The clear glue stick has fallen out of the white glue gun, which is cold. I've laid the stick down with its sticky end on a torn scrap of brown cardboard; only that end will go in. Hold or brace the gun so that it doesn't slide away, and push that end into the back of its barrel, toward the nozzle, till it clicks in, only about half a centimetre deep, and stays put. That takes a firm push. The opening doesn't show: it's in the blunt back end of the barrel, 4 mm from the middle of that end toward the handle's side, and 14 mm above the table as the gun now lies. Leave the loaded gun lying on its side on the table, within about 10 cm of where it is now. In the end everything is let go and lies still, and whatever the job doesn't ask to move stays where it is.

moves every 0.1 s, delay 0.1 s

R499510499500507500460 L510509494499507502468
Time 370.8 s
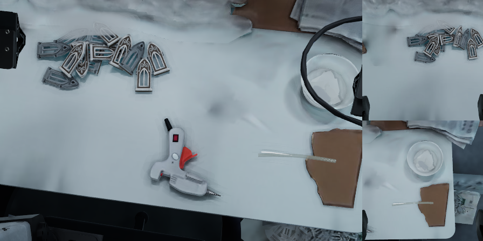C574 R570630298506588548599502485098 L433630318505588547599501488098

R498520498500513500460 L521519488497515504468
R498515497500513500468 L518515489498514504485
R500513495501517500486 L520513487500517505500
R501515496503520499492 L523515485501519506500
R501512495502517499500 L519512487501516505500
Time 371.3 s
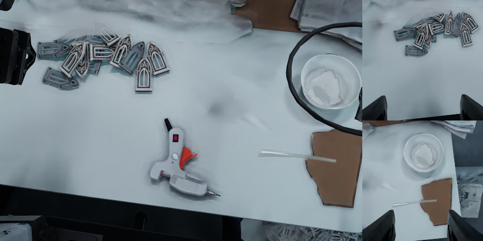C574 R568640298510589544596502473048 L442639313510591540595502470066

R501513494502519499500 L519514487501517506500
R502515496503521498500 L521517486500519507500
R501511496503518499500 L517514487500516506500
R503513496502520499500 L517514488500516506500
R503515497503522498500 L521517487501519506500
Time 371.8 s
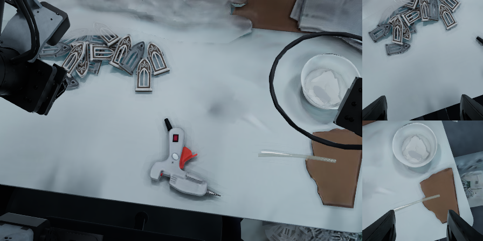C574 R567648296518590540590502456047 L450646309513593534587506451066

R502511497503518498500 L517513489501515505500
R503513496503520498500 L517515488500516505500
R503514497504521498500 L521517487500518506500
R503511497504518498500 L517514488500515505500
R503512497504519498500 L517515488500516505500
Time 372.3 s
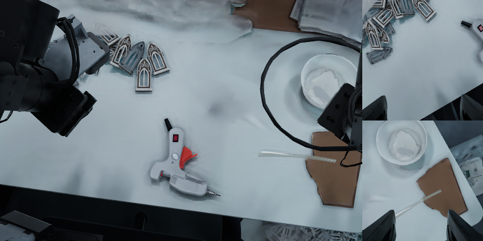C574 R566657295525591534579500439047 L459654303515595527573508432066

R503515498504521498500 L520518487500519506500
R503512498504518498500 L516515489500516505500
R503514499504519498500 L518517489500516505500
R503518500503521498500 L521520489500518506500
R502515499502517498500 L517518490499515505500
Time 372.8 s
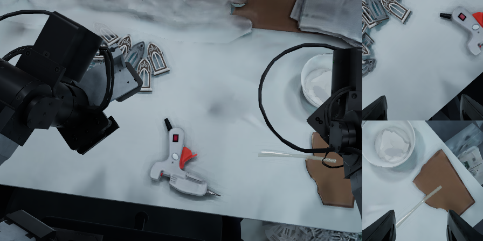C574 R566665293532590528564501423047 L469662298515597521553510416066

R503517499502519498500 L517520489498516506500
R502518500503521497500 L521522488498519506500
R502515500502518497500 L517518490499516505500
R502517500503519497500 L518520489498516505500
R502518500504521497500 L522521487499519506500
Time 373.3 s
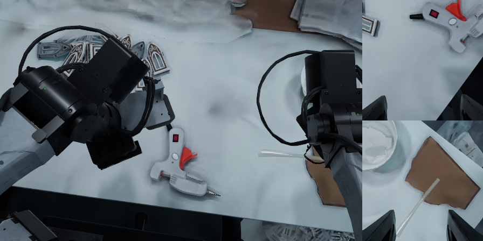C574 R565673292537591519549499413047 L476669294513598515535509407066

R502515500503517497500 L518518489499516505500
R502517499503518497500 L517520488498517506500
R502519500504520497500 L521522488498519505500
R502516500503516497500 L517519490498516505500
R501517499502518497500 L518521488498517505500
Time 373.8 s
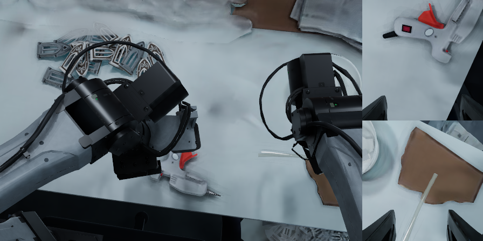C574 R564683291540591509528498404047 L486679288509599508511507401066

R501519500503520497500 L522521486498519505500
R501516501503516497500 L518518488498516505500
R501516500503516497500 L517518488498516505500
R501514501503516496500 L519516490499516503500
R501516500502516496500 L520516490498516503500
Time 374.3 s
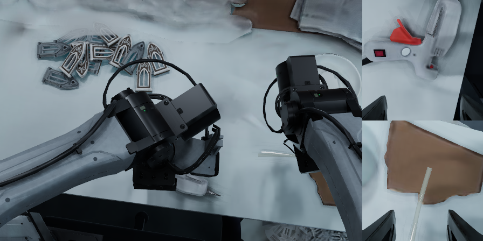C574 R563689290541591502510497401047 L492686284504600503492503400066

R501511500503512496500 L514509494499512502500
R502508501504510497500 L515505497500510500500
R501507501503509497500 L518502498501510499500
R501508501502508497500 L518503497500510499500
R501507501501507497500 L517502498500509499500
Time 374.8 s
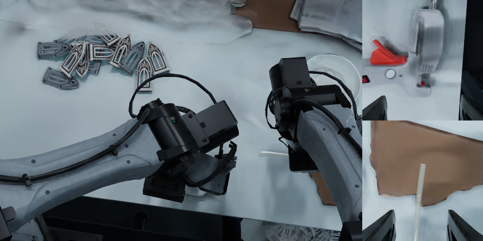C574 R563695289542591496496497400047 L496692280498600499477499403066

R501506501502506497500 L516501499500508498500
R501506502502506497500 L517500499501507498500
R500505502502505498500 L516500498500507498500
R500506502501505498500 L517500498500507498500
R500504502502504498500 L515499500500505497500
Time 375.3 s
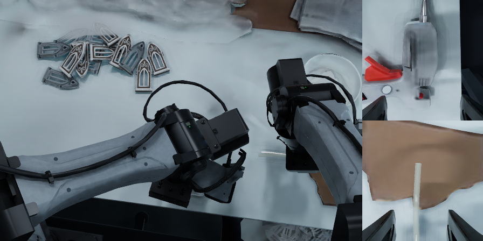C574 R563697289542590493489497401047 L498694279495600498470497405066

R500503502502503498500 L513497501501504497500
R500501502502502498500 L511496501501503497500
L511495501501502497500
L510495501501502497500
L511495501501502497500
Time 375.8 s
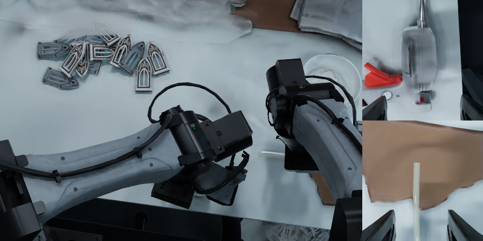C574 R563698289542590492487498401047 L499695279496600499468497405066

L508497501500502498500
L505498501
R502499501 L502500500
R502499500
hold
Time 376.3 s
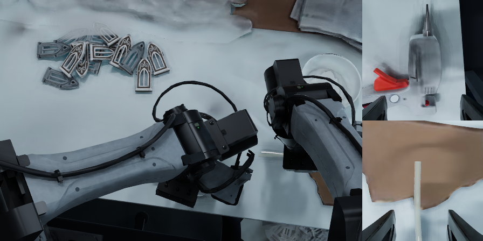C574 R563698290543590493486499401047 L502694279497600499466499406066

hold
hold
hold
hold
R497508502500499500495 L503511496500500498500
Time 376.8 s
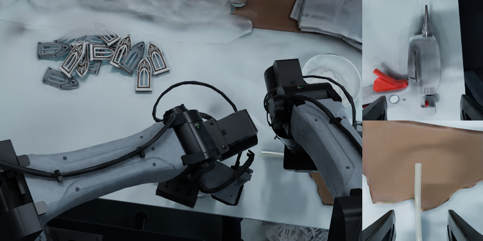C574 R563698290544590493486499401047 L502694279498600499466498406066

R495514503500498500495 L505520493
R495514501 L499523489498500500500
R497511499 L492526488496499503500
R499509500 L493524491497498503500
R499509499 L494523491497498503500
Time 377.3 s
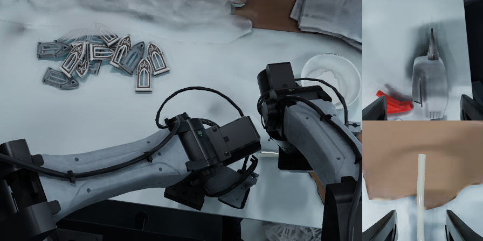C574 R562703291544590495488500401044 L507700279504600500465502407066

R500508498 L493521491498498503500
R499506499 L492518492498498503500
R500504499 L491513493498498503500
R500504500 L490513495498498503500
R500504500 L491513497498499503500
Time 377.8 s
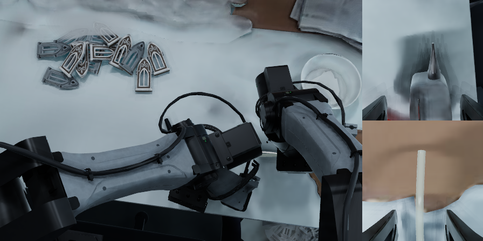C574 R562705291544590494488499401044 L508704278505600499465501407066

R500505500 L490515498498499504500
R500504499 L489513498498499504500
R501503500 L489510498499499504500
R501503500 L490507497499499503500
R501502500 L489507497499499503500
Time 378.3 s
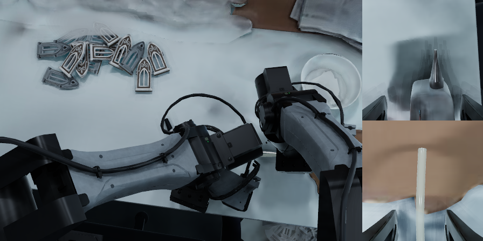C574 R562706291544590494488499401044 L509706278505600499465501407066

R501502500 L489507497499499503500
L489507497499499503500
L492505497499499503500
L495503499
L497502500
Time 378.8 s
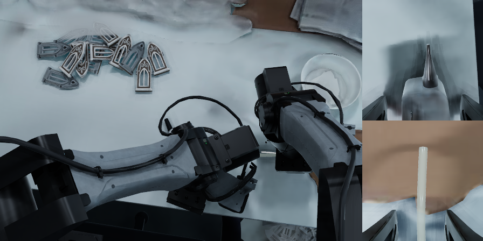C574 R562707291544590494488499401044 L507707277503600498465499407066

L497502500
L498501500
hold
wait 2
R499500500500499500460 L499500500500499500460
R499500500500499500460 L499500501500499500460
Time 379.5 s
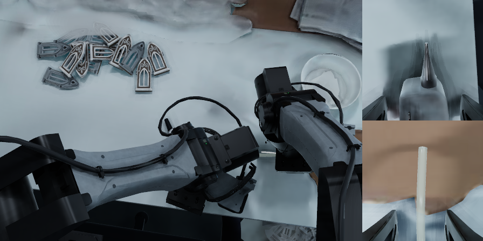C574 R562707291544590494488499401032 L506708277502600498465499406055

R500499500500499500480 L499500500500500500477
R500500499500500500495 L499500500500500500488
R500499500500500500495 L500500500500500500488
R500500500500500500495 L500500500500500500488
R500490500 L498491501
R500482500500499500495 L496482501
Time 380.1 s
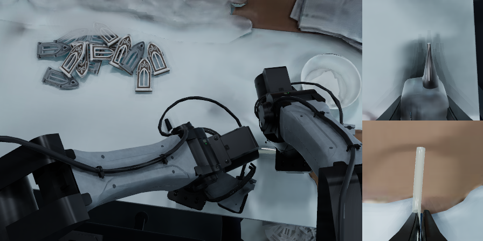C574 R562707291544590494488499401006 L506708277502600498465499406034

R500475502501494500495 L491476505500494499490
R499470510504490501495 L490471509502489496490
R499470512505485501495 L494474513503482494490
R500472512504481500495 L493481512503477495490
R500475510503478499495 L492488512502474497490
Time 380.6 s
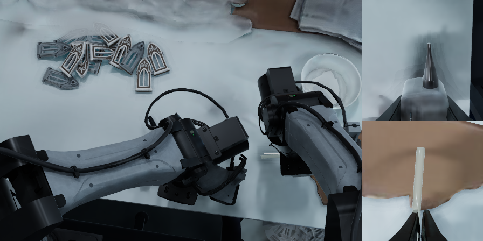C574 R562701289544590496498497400006 L501703279501600497477497403034

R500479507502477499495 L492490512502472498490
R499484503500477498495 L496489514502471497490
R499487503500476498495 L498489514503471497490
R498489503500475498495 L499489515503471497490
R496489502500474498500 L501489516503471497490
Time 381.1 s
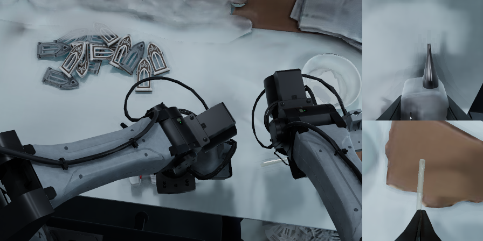C574 R562695291543590512527500404000 L497702283501600497515497401034

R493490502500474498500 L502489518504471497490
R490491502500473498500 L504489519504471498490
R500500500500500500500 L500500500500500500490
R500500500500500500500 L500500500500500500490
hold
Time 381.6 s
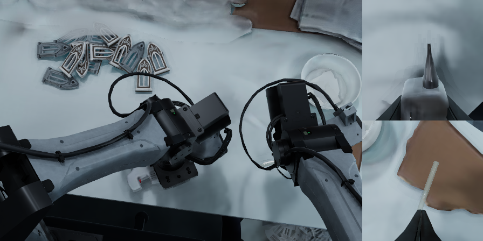C574 R561693291542589520546498411000 L495703285501600497538497408034

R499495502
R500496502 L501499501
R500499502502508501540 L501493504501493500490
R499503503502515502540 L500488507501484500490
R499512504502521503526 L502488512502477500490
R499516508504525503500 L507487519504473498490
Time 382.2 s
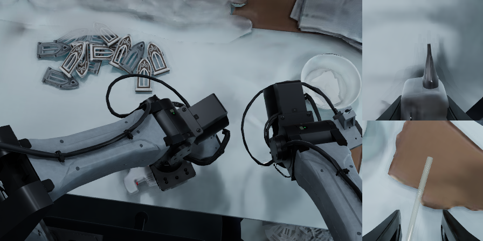C574 R561697289543589514539496408038 L493703284498600495544496410034

R498516510506521502500 L511488523504472497490
R497514512508515502500 L510490523504473498490
R497507511507510502500 L508492519503479498490
R498505506504506501500 L508492518503480498490
R499504504503504501500 L508492520504481498490
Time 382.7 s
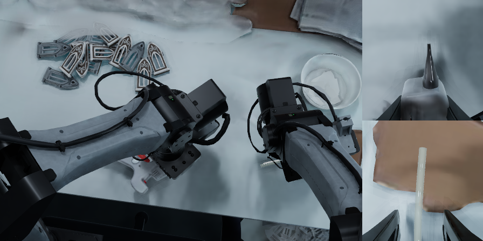C574 R561704291543590508521498402040 L494701289500600496569497428034

R499504504502503501500 L508492520504481499490
R499503502 L507492517504487499490
R499503501 L507492516504488499490
R499502502 L506492517504488499490
R499502502 L507492519504486499490
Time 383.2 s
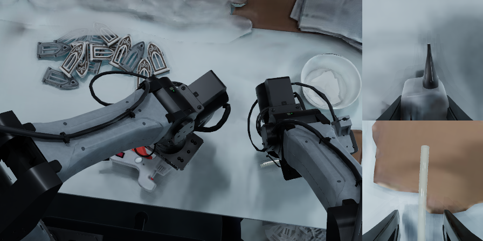C574 R561705292543590508519499402040 L495701293501600497581497441034

R500502502 L507492519504486499490
R500502501 L506492517504489499490
R499501501 L505492514504492499490
L504492512504495499490
L505492511504497499490
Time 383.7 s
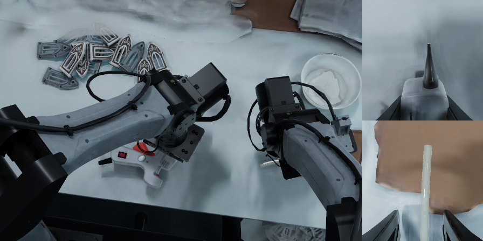C574 R561706292543590508519500402040 L496701295501600497588498452034

L505492511504498499490
L505492511504499499490
L504493509503499499490
L501496505
L500498502
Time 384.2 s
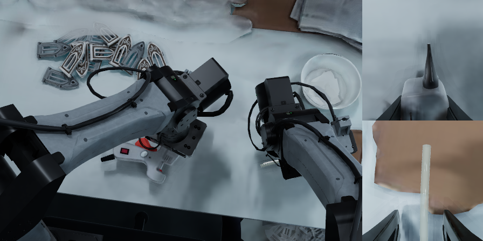C574 R561706292543590508518500402040 L497700298502600500589498454034

hold
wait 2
R500501500500499500500
R500503499499498499500
R500504498
R501504496
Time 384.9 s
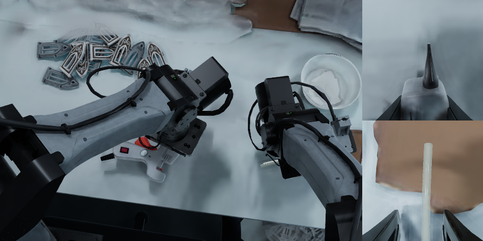C574 R561706292543590508518501402040 L497700298502600500589499454034

R502503496
R501502496
R501502497
R501502496
R502501496
R501501497
hold
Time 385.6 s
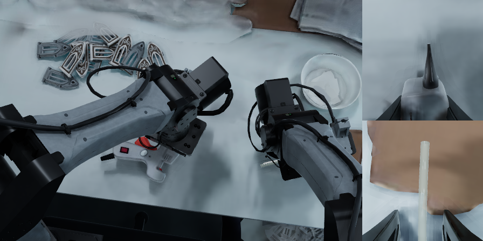C574 R561707291543590508518500402040 L497700298502600500589499454034

hold
hold
R501499500500500500460
R501499501500500500460
R501499501500500500483
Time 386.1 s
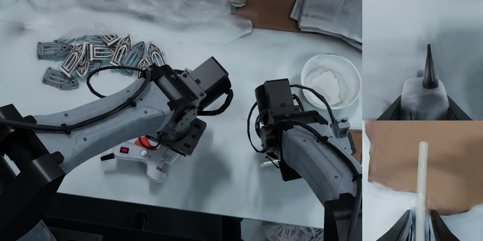C574 R561707291543590507519499402005 L497700298502600500589499454034

R501499501500500500495
R501499501500500500495
R500499501500500500495
R500490501 L504500509500492500490
R500481501501500499495 L507500517500484500490
R499474504502495499495 L509502523500477500490
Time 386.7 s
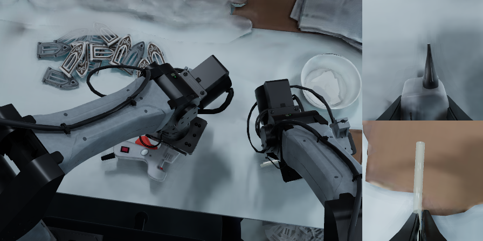C574 R561707289544590504519495402005 L498698301503600502591498459034

R498469512506491500495 L506506522499473502490
R495469514506485500495 L505508520499472502490
R493470512504480499495 L505507519500471502490
R489474509503477499495 L504507518500471502490
R486477506502476499495 L503508517500470502490
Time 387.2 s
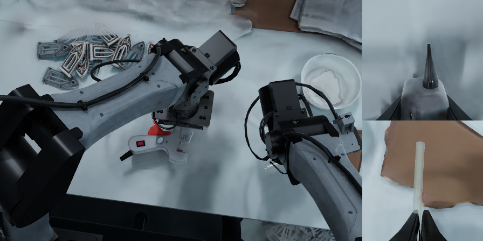C574 R561698290543589514533499406005 L502698309503600502599497487034

R483483501501476498495 L502509515500470502490
R481488496500475498495 L501509513500470503490
R479492492499475498495 L500510511500470503490
R478492492499475498495 L500512511500470502490
R477493492500474498495 L499515509500470502490
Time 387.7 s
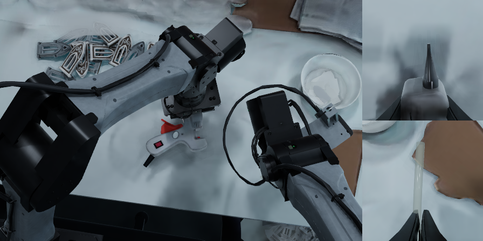C574 R554692291538588530560501420005 L504699314502600503597498522034

R477495491500473498495 L499518509500470503490
R476496491501473498495 L498518506500478503490
R475497493502473498495 L498517504500486502490
R472498493502473498495 L497515502501492502490
R471498492502473498495 L497515502501496502490
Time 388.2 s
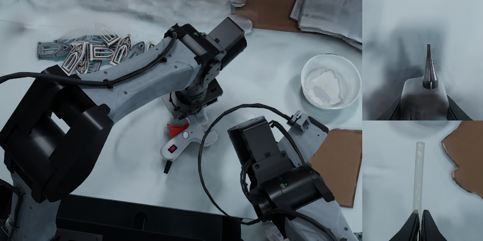C574 R545690287529585544584499446005 L504702316500600503588499548034

R469498491503473499495 L495516499499497503490
R469498490503474499495 L494518497498498503490
R468499489503474500495 L494518497498499503490
R469499488502475500495 L493517497499499503490
R470500488502476500495 L492517496498499503490
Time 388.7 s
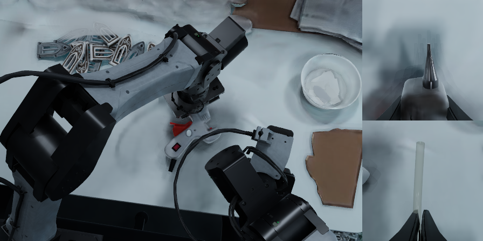C574 R533689283513582555598499478005 L505703318501600505587497550034

R472500488502477500495 L491517495498499504490
R480501491501484501495 L491516495498499504490
R482501492500485501495 L491516495498499504490
R482501493500484502495 L491516495498499504490
R484502493499486502495 L491516495498499504490
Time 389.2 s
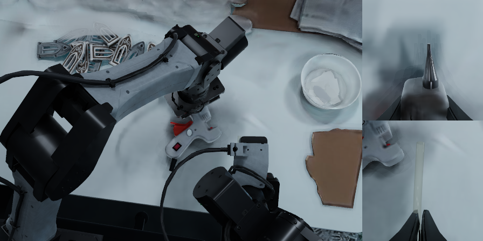C574 R525688280501580560600498502005 L505704318501600505587497550034

R485503495499486502495 L492513495498499504490
R485504496498486501495 L496507498
R486504495498486501495 L499503500
R487505496498486501495
R488506497497485502495
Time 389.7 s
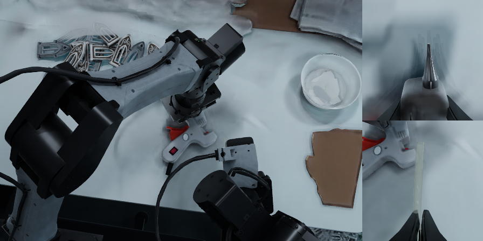C574 R521689280492580560599498517005 L503707317498600503586501551034

R490507498497484501495
R492508498496484501495
R493506497497487501495
R493504496497491502495
R494502496498494503495
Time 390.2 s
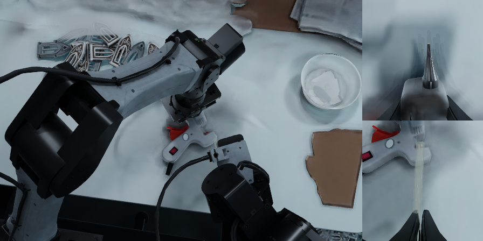C574 R520691280484581556595497531005 L503707317498600503586501551034

R495501497498496503495
R495501497499497503495
R495500497499498503495
R497500498
R498500498
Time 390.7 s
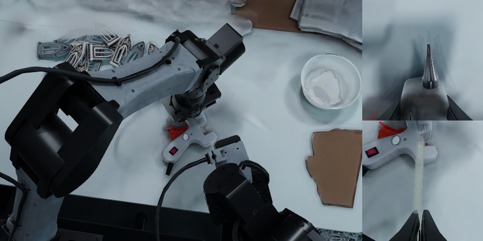C574 R519691280481581555594498535005 L503707317498600503586501551034

hold
hold
hold
hold
R505510497497500499495
R510519494495499498495
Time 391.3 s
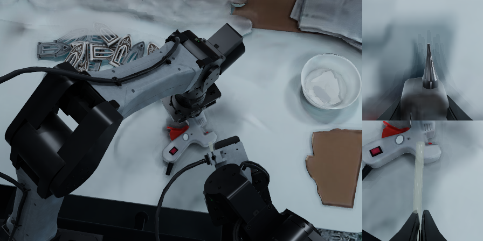C574 R518692279480582554594500535005 L503708317498600503586501551034

R508516494495498498495
R504516497495497498495
R502516500495496498495
R503518499495497498495
R503518498494496498495
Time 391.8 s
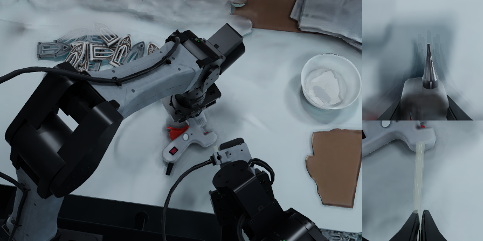C574 R521698279481585549594500535005 L503708317498600503586501551034

R502514500495496498495
R501512501496497498495
R501511500496497498495
R500510501496498499495
R499508503497498499495
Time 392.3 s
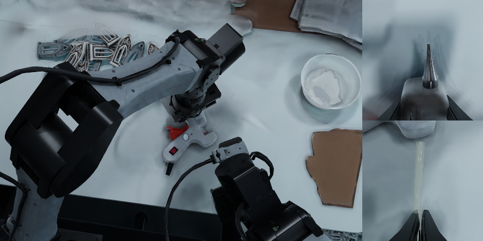C574 R523703279482588544593500537005 L503708317498600503586501551034

R499506502498498499495
R498503502
R497501504
R497501503
R498499503
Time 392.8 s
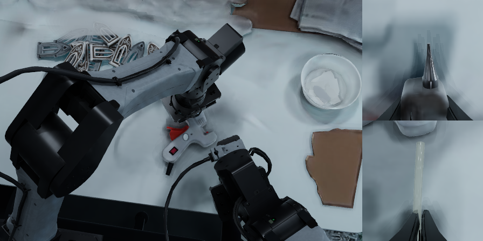C574 R522706280483589542592500539005 L503708317498600503586501551034

R498498503
R497497503
R498497503
R498497503
R497497503
R498497503
R498496504
R497496504
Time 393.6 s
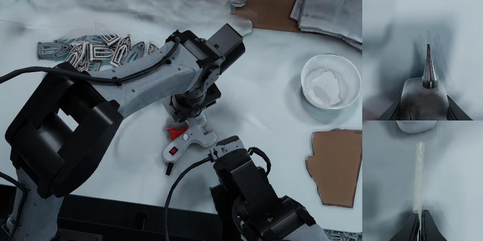C574 R523706279483590541592499539005 L503708317498600503586501551034

R497496504
R498497503
R499498502
R499499501
hold
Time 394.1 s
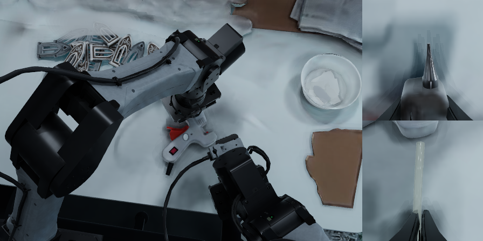C574 R522706280483589542592499539005 L503708317498600503586501551034

R499499502500499500495
R498499503500498499495
R498499504
R498500503
R499500502
R499500502
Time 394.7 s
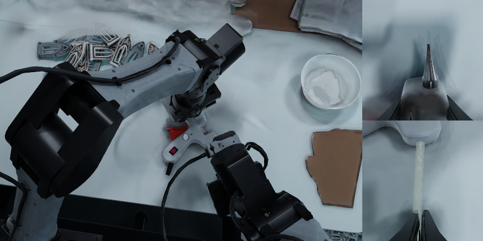C574 R521705282483589542592499540005 L503708317498600503586501551034

hold
R499501502
R499501502
R499500503
R498500503
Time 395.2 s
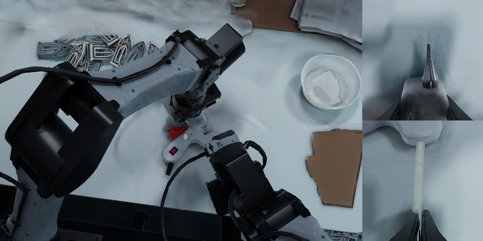C574 R521706282483590541592499540005 L503708317497600503586501551034

R498500503
R498499504
R498499504
R498498504
R498497505502500501495
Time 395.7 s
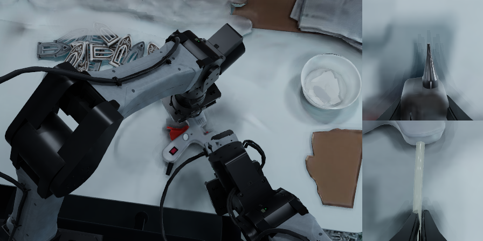C574 R521706282483590540591499541005 L503708317497600503586501551034

R497496506503500502495 L501500498
R496495508504500502495 L501500497
R495494509504501503495 L502500495
R495494510504501503495 L503500493
R494494511505501503495 L503500491
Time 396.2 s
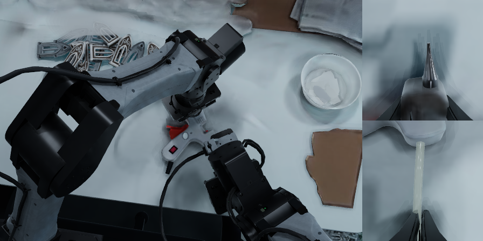C574 R520706283483589541591499541005 L503708318496600505586501551034

R494494511505501504495 L505500489
R494493511505501504495 L506500487497501498490
R494493510505501503495 L507500484496501497490
R496494507504501502495 L506500486495502497490
R498495504503500501495 L505500488495502497490
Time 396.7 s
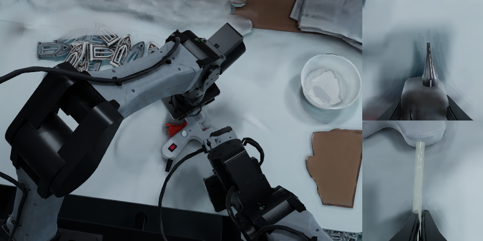C574 R520706284482589542592499540005 L502707319495600507585501552034

R499496502502500501495 L504500491495502497490
R500496500501500500495 L503500493495502497490
R500497499 L502500493495502497490
R500496500 L504500493495502497490
R500496501 L504500492495502497490
R500496501 L504500492495502497490
R500496501 L505500492495502497490
R500496501 L504500492495502497490
R500497501 L505500493496502497490
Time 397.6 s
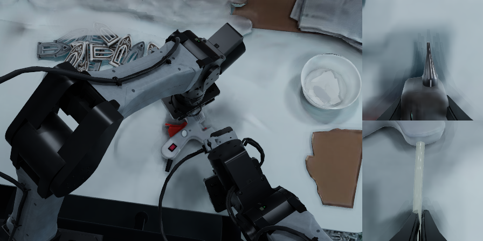C574 R520706284482589542592499540005 L502707319495600507585501552034

R500498501 L505500494496502497490
R500498501 L505500494497502497490
L505500494497502497490
L504500494497502497490
L504500494497502497490
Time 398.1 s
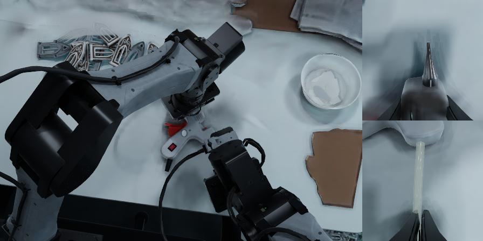C574 R520706284482589543592500540005 L502707319495600507585501552034

L504500494497501498490
L503500494497501498490
L504500495498501498490
L503500495498501498490
L503500495498501498490
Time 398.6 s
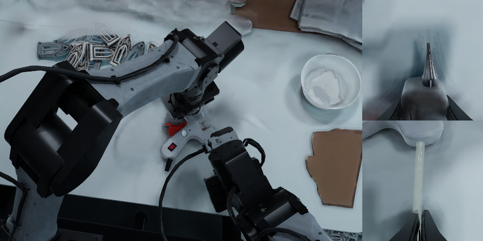C574 R520705284482588543592499540005 L502707319496600506586500552034

L503500495498501498490
L502500495
L502500495
L502500495
L502500495
L502500495
L502500495
R500502500499498500495 L502500495
R500502499499497499495 L502500495
R500503499499497499495 L502500495
R500504500499497498495 L502500496
R500504500499497498495 L502500496
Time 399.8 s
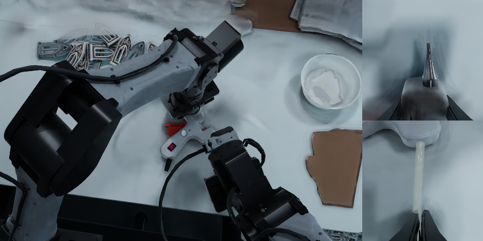C574 R520705284483588544592498540005 L502707319496600506586500551034

R500505500499498499495 L502500496
R500504501 L502500496
R499504501 L502500496
R500504501 L502500496
R500503501 L502500496
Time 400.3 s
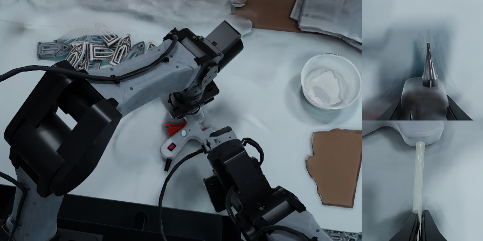C574 R520706284483589543591498541005 L502707319497600505586500551034

R500502500 L502500496
R500502500 L502500496
R500502500 L502500496
R501502500 L501500496
L501500496
L501500496
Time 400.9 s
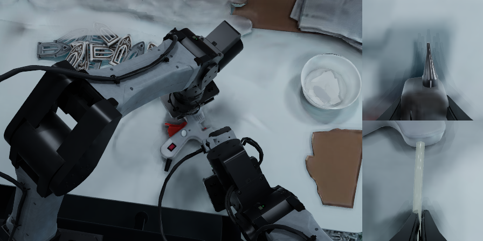C574 R520707284483589543591498541005 L502707319497600505586500551034

L501500496
L501500496
L501500496
L501500496
L501500496
R499501500 L502500495
R499500501 L503500494
R498500502501500501495 L503500492
R497499504 L504500490
R496499505502500502495 L505500489
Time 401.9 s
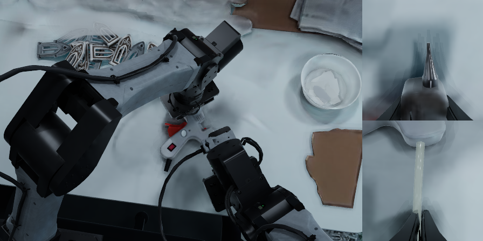C574 R520707285483589543591497542005 L502708318497600505586500551034

R497498504 L506500488
R496498505502500502495 L507500487
R495497506502500503495 L507500486
R495497506502500503495 L507500486
R495497506503500503495 L508500486
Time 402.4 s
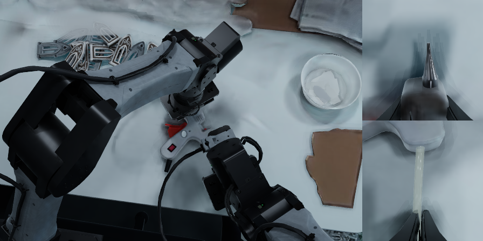C574 R520707285482588543591498542005 L502708318497600506586499551034

R496498504502500502495 L506500488
R497499502501500501495 L505500491
R499500500500500500495 L504500493
R500501499499500500495 L503500496
L503500496
L503500496
L503500496
L503500495
L503500495
L503500495
L503500496
L503500496
L503500495
L503500495
L503500495
L503500495
L503500495
L503500495
R500501498499500500540 L503500496499500500539
R500501498499500500540 L503500496499500500539
R502502495498500499531 L499499501501500502522
R504502494498501499508 L491500510504498504500
R505501494 L490499514505498505500
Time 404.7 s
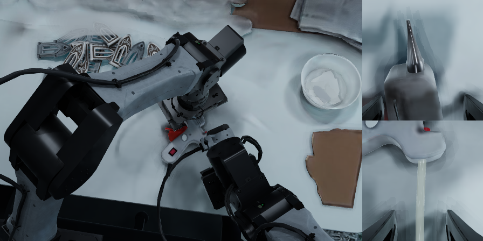C574 R519706286481588544590499543046 L506708315502600500587498550072

R505501493 L490499515505498505500
R505497493 L491496517505498505500
R506494493 L492493518505498505500
R506481493 L494482520506498504500
R506469494 L495471521507498503500
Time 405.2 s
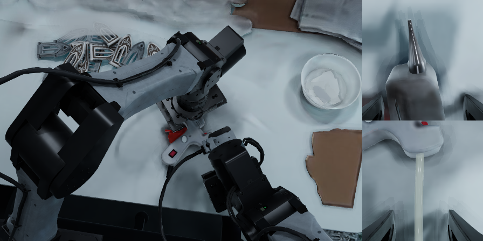C574 R520705282482590541590498543048 L505707313500600496587502550072

R504451496 L496452521509499502500
R504442496503501501500 L496437522511499501500
R502458499504501501500 L498445525513499499500
R500478502504501501500 L500457528515499497500
R503496499 L498472525513499499500
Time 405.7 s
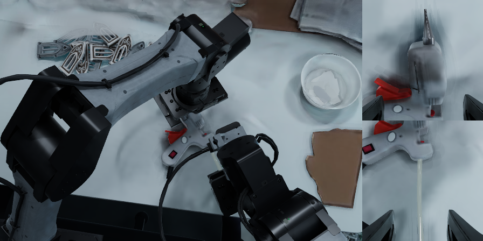C574 R521688281481588543590499543048 L504697312498600493587505550072

R504500497 L495478522511499501500
R504500497 L495479523512499501500
R504500497 L496479524512499500500
R503499499 L495482521511499500500
R502498500 L494486518509499501500
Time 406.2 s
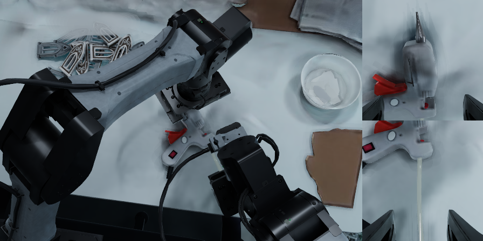C574 R521688281481589543590499543048 L505693313500600496587502550072

R502498501 L493492514507499502500
R502498501 L495498509504499503500
R501498501 L496500504502500502500
L499501502
hold
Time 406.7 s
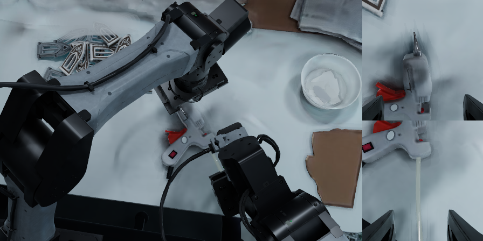C574 R522688281482588543591498542048 L503690318498600503586500550072

L499501499
L499501498
L500501499
hold
hold
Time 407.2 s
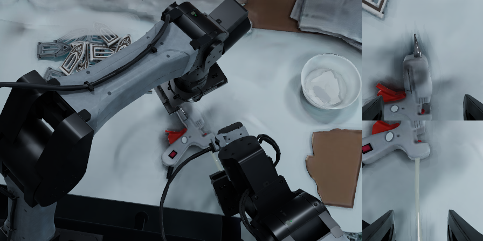C574 R522688281482588543591498542048 L503690318498600504586500550072

hold
hold
hold
hold
hold
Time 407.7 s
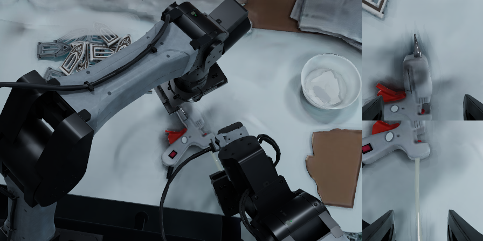C574 R522688281482588543591498542048 L503690318498600504586500550072

hold
hold
hold
hold
hold
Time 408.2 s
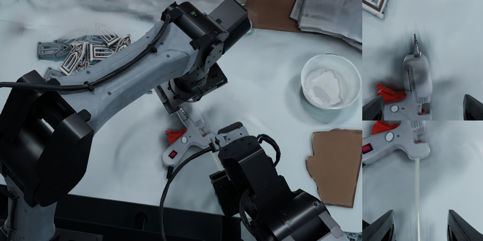C574 R522688281482588543591498542048 L503690318498600504586500550072

done
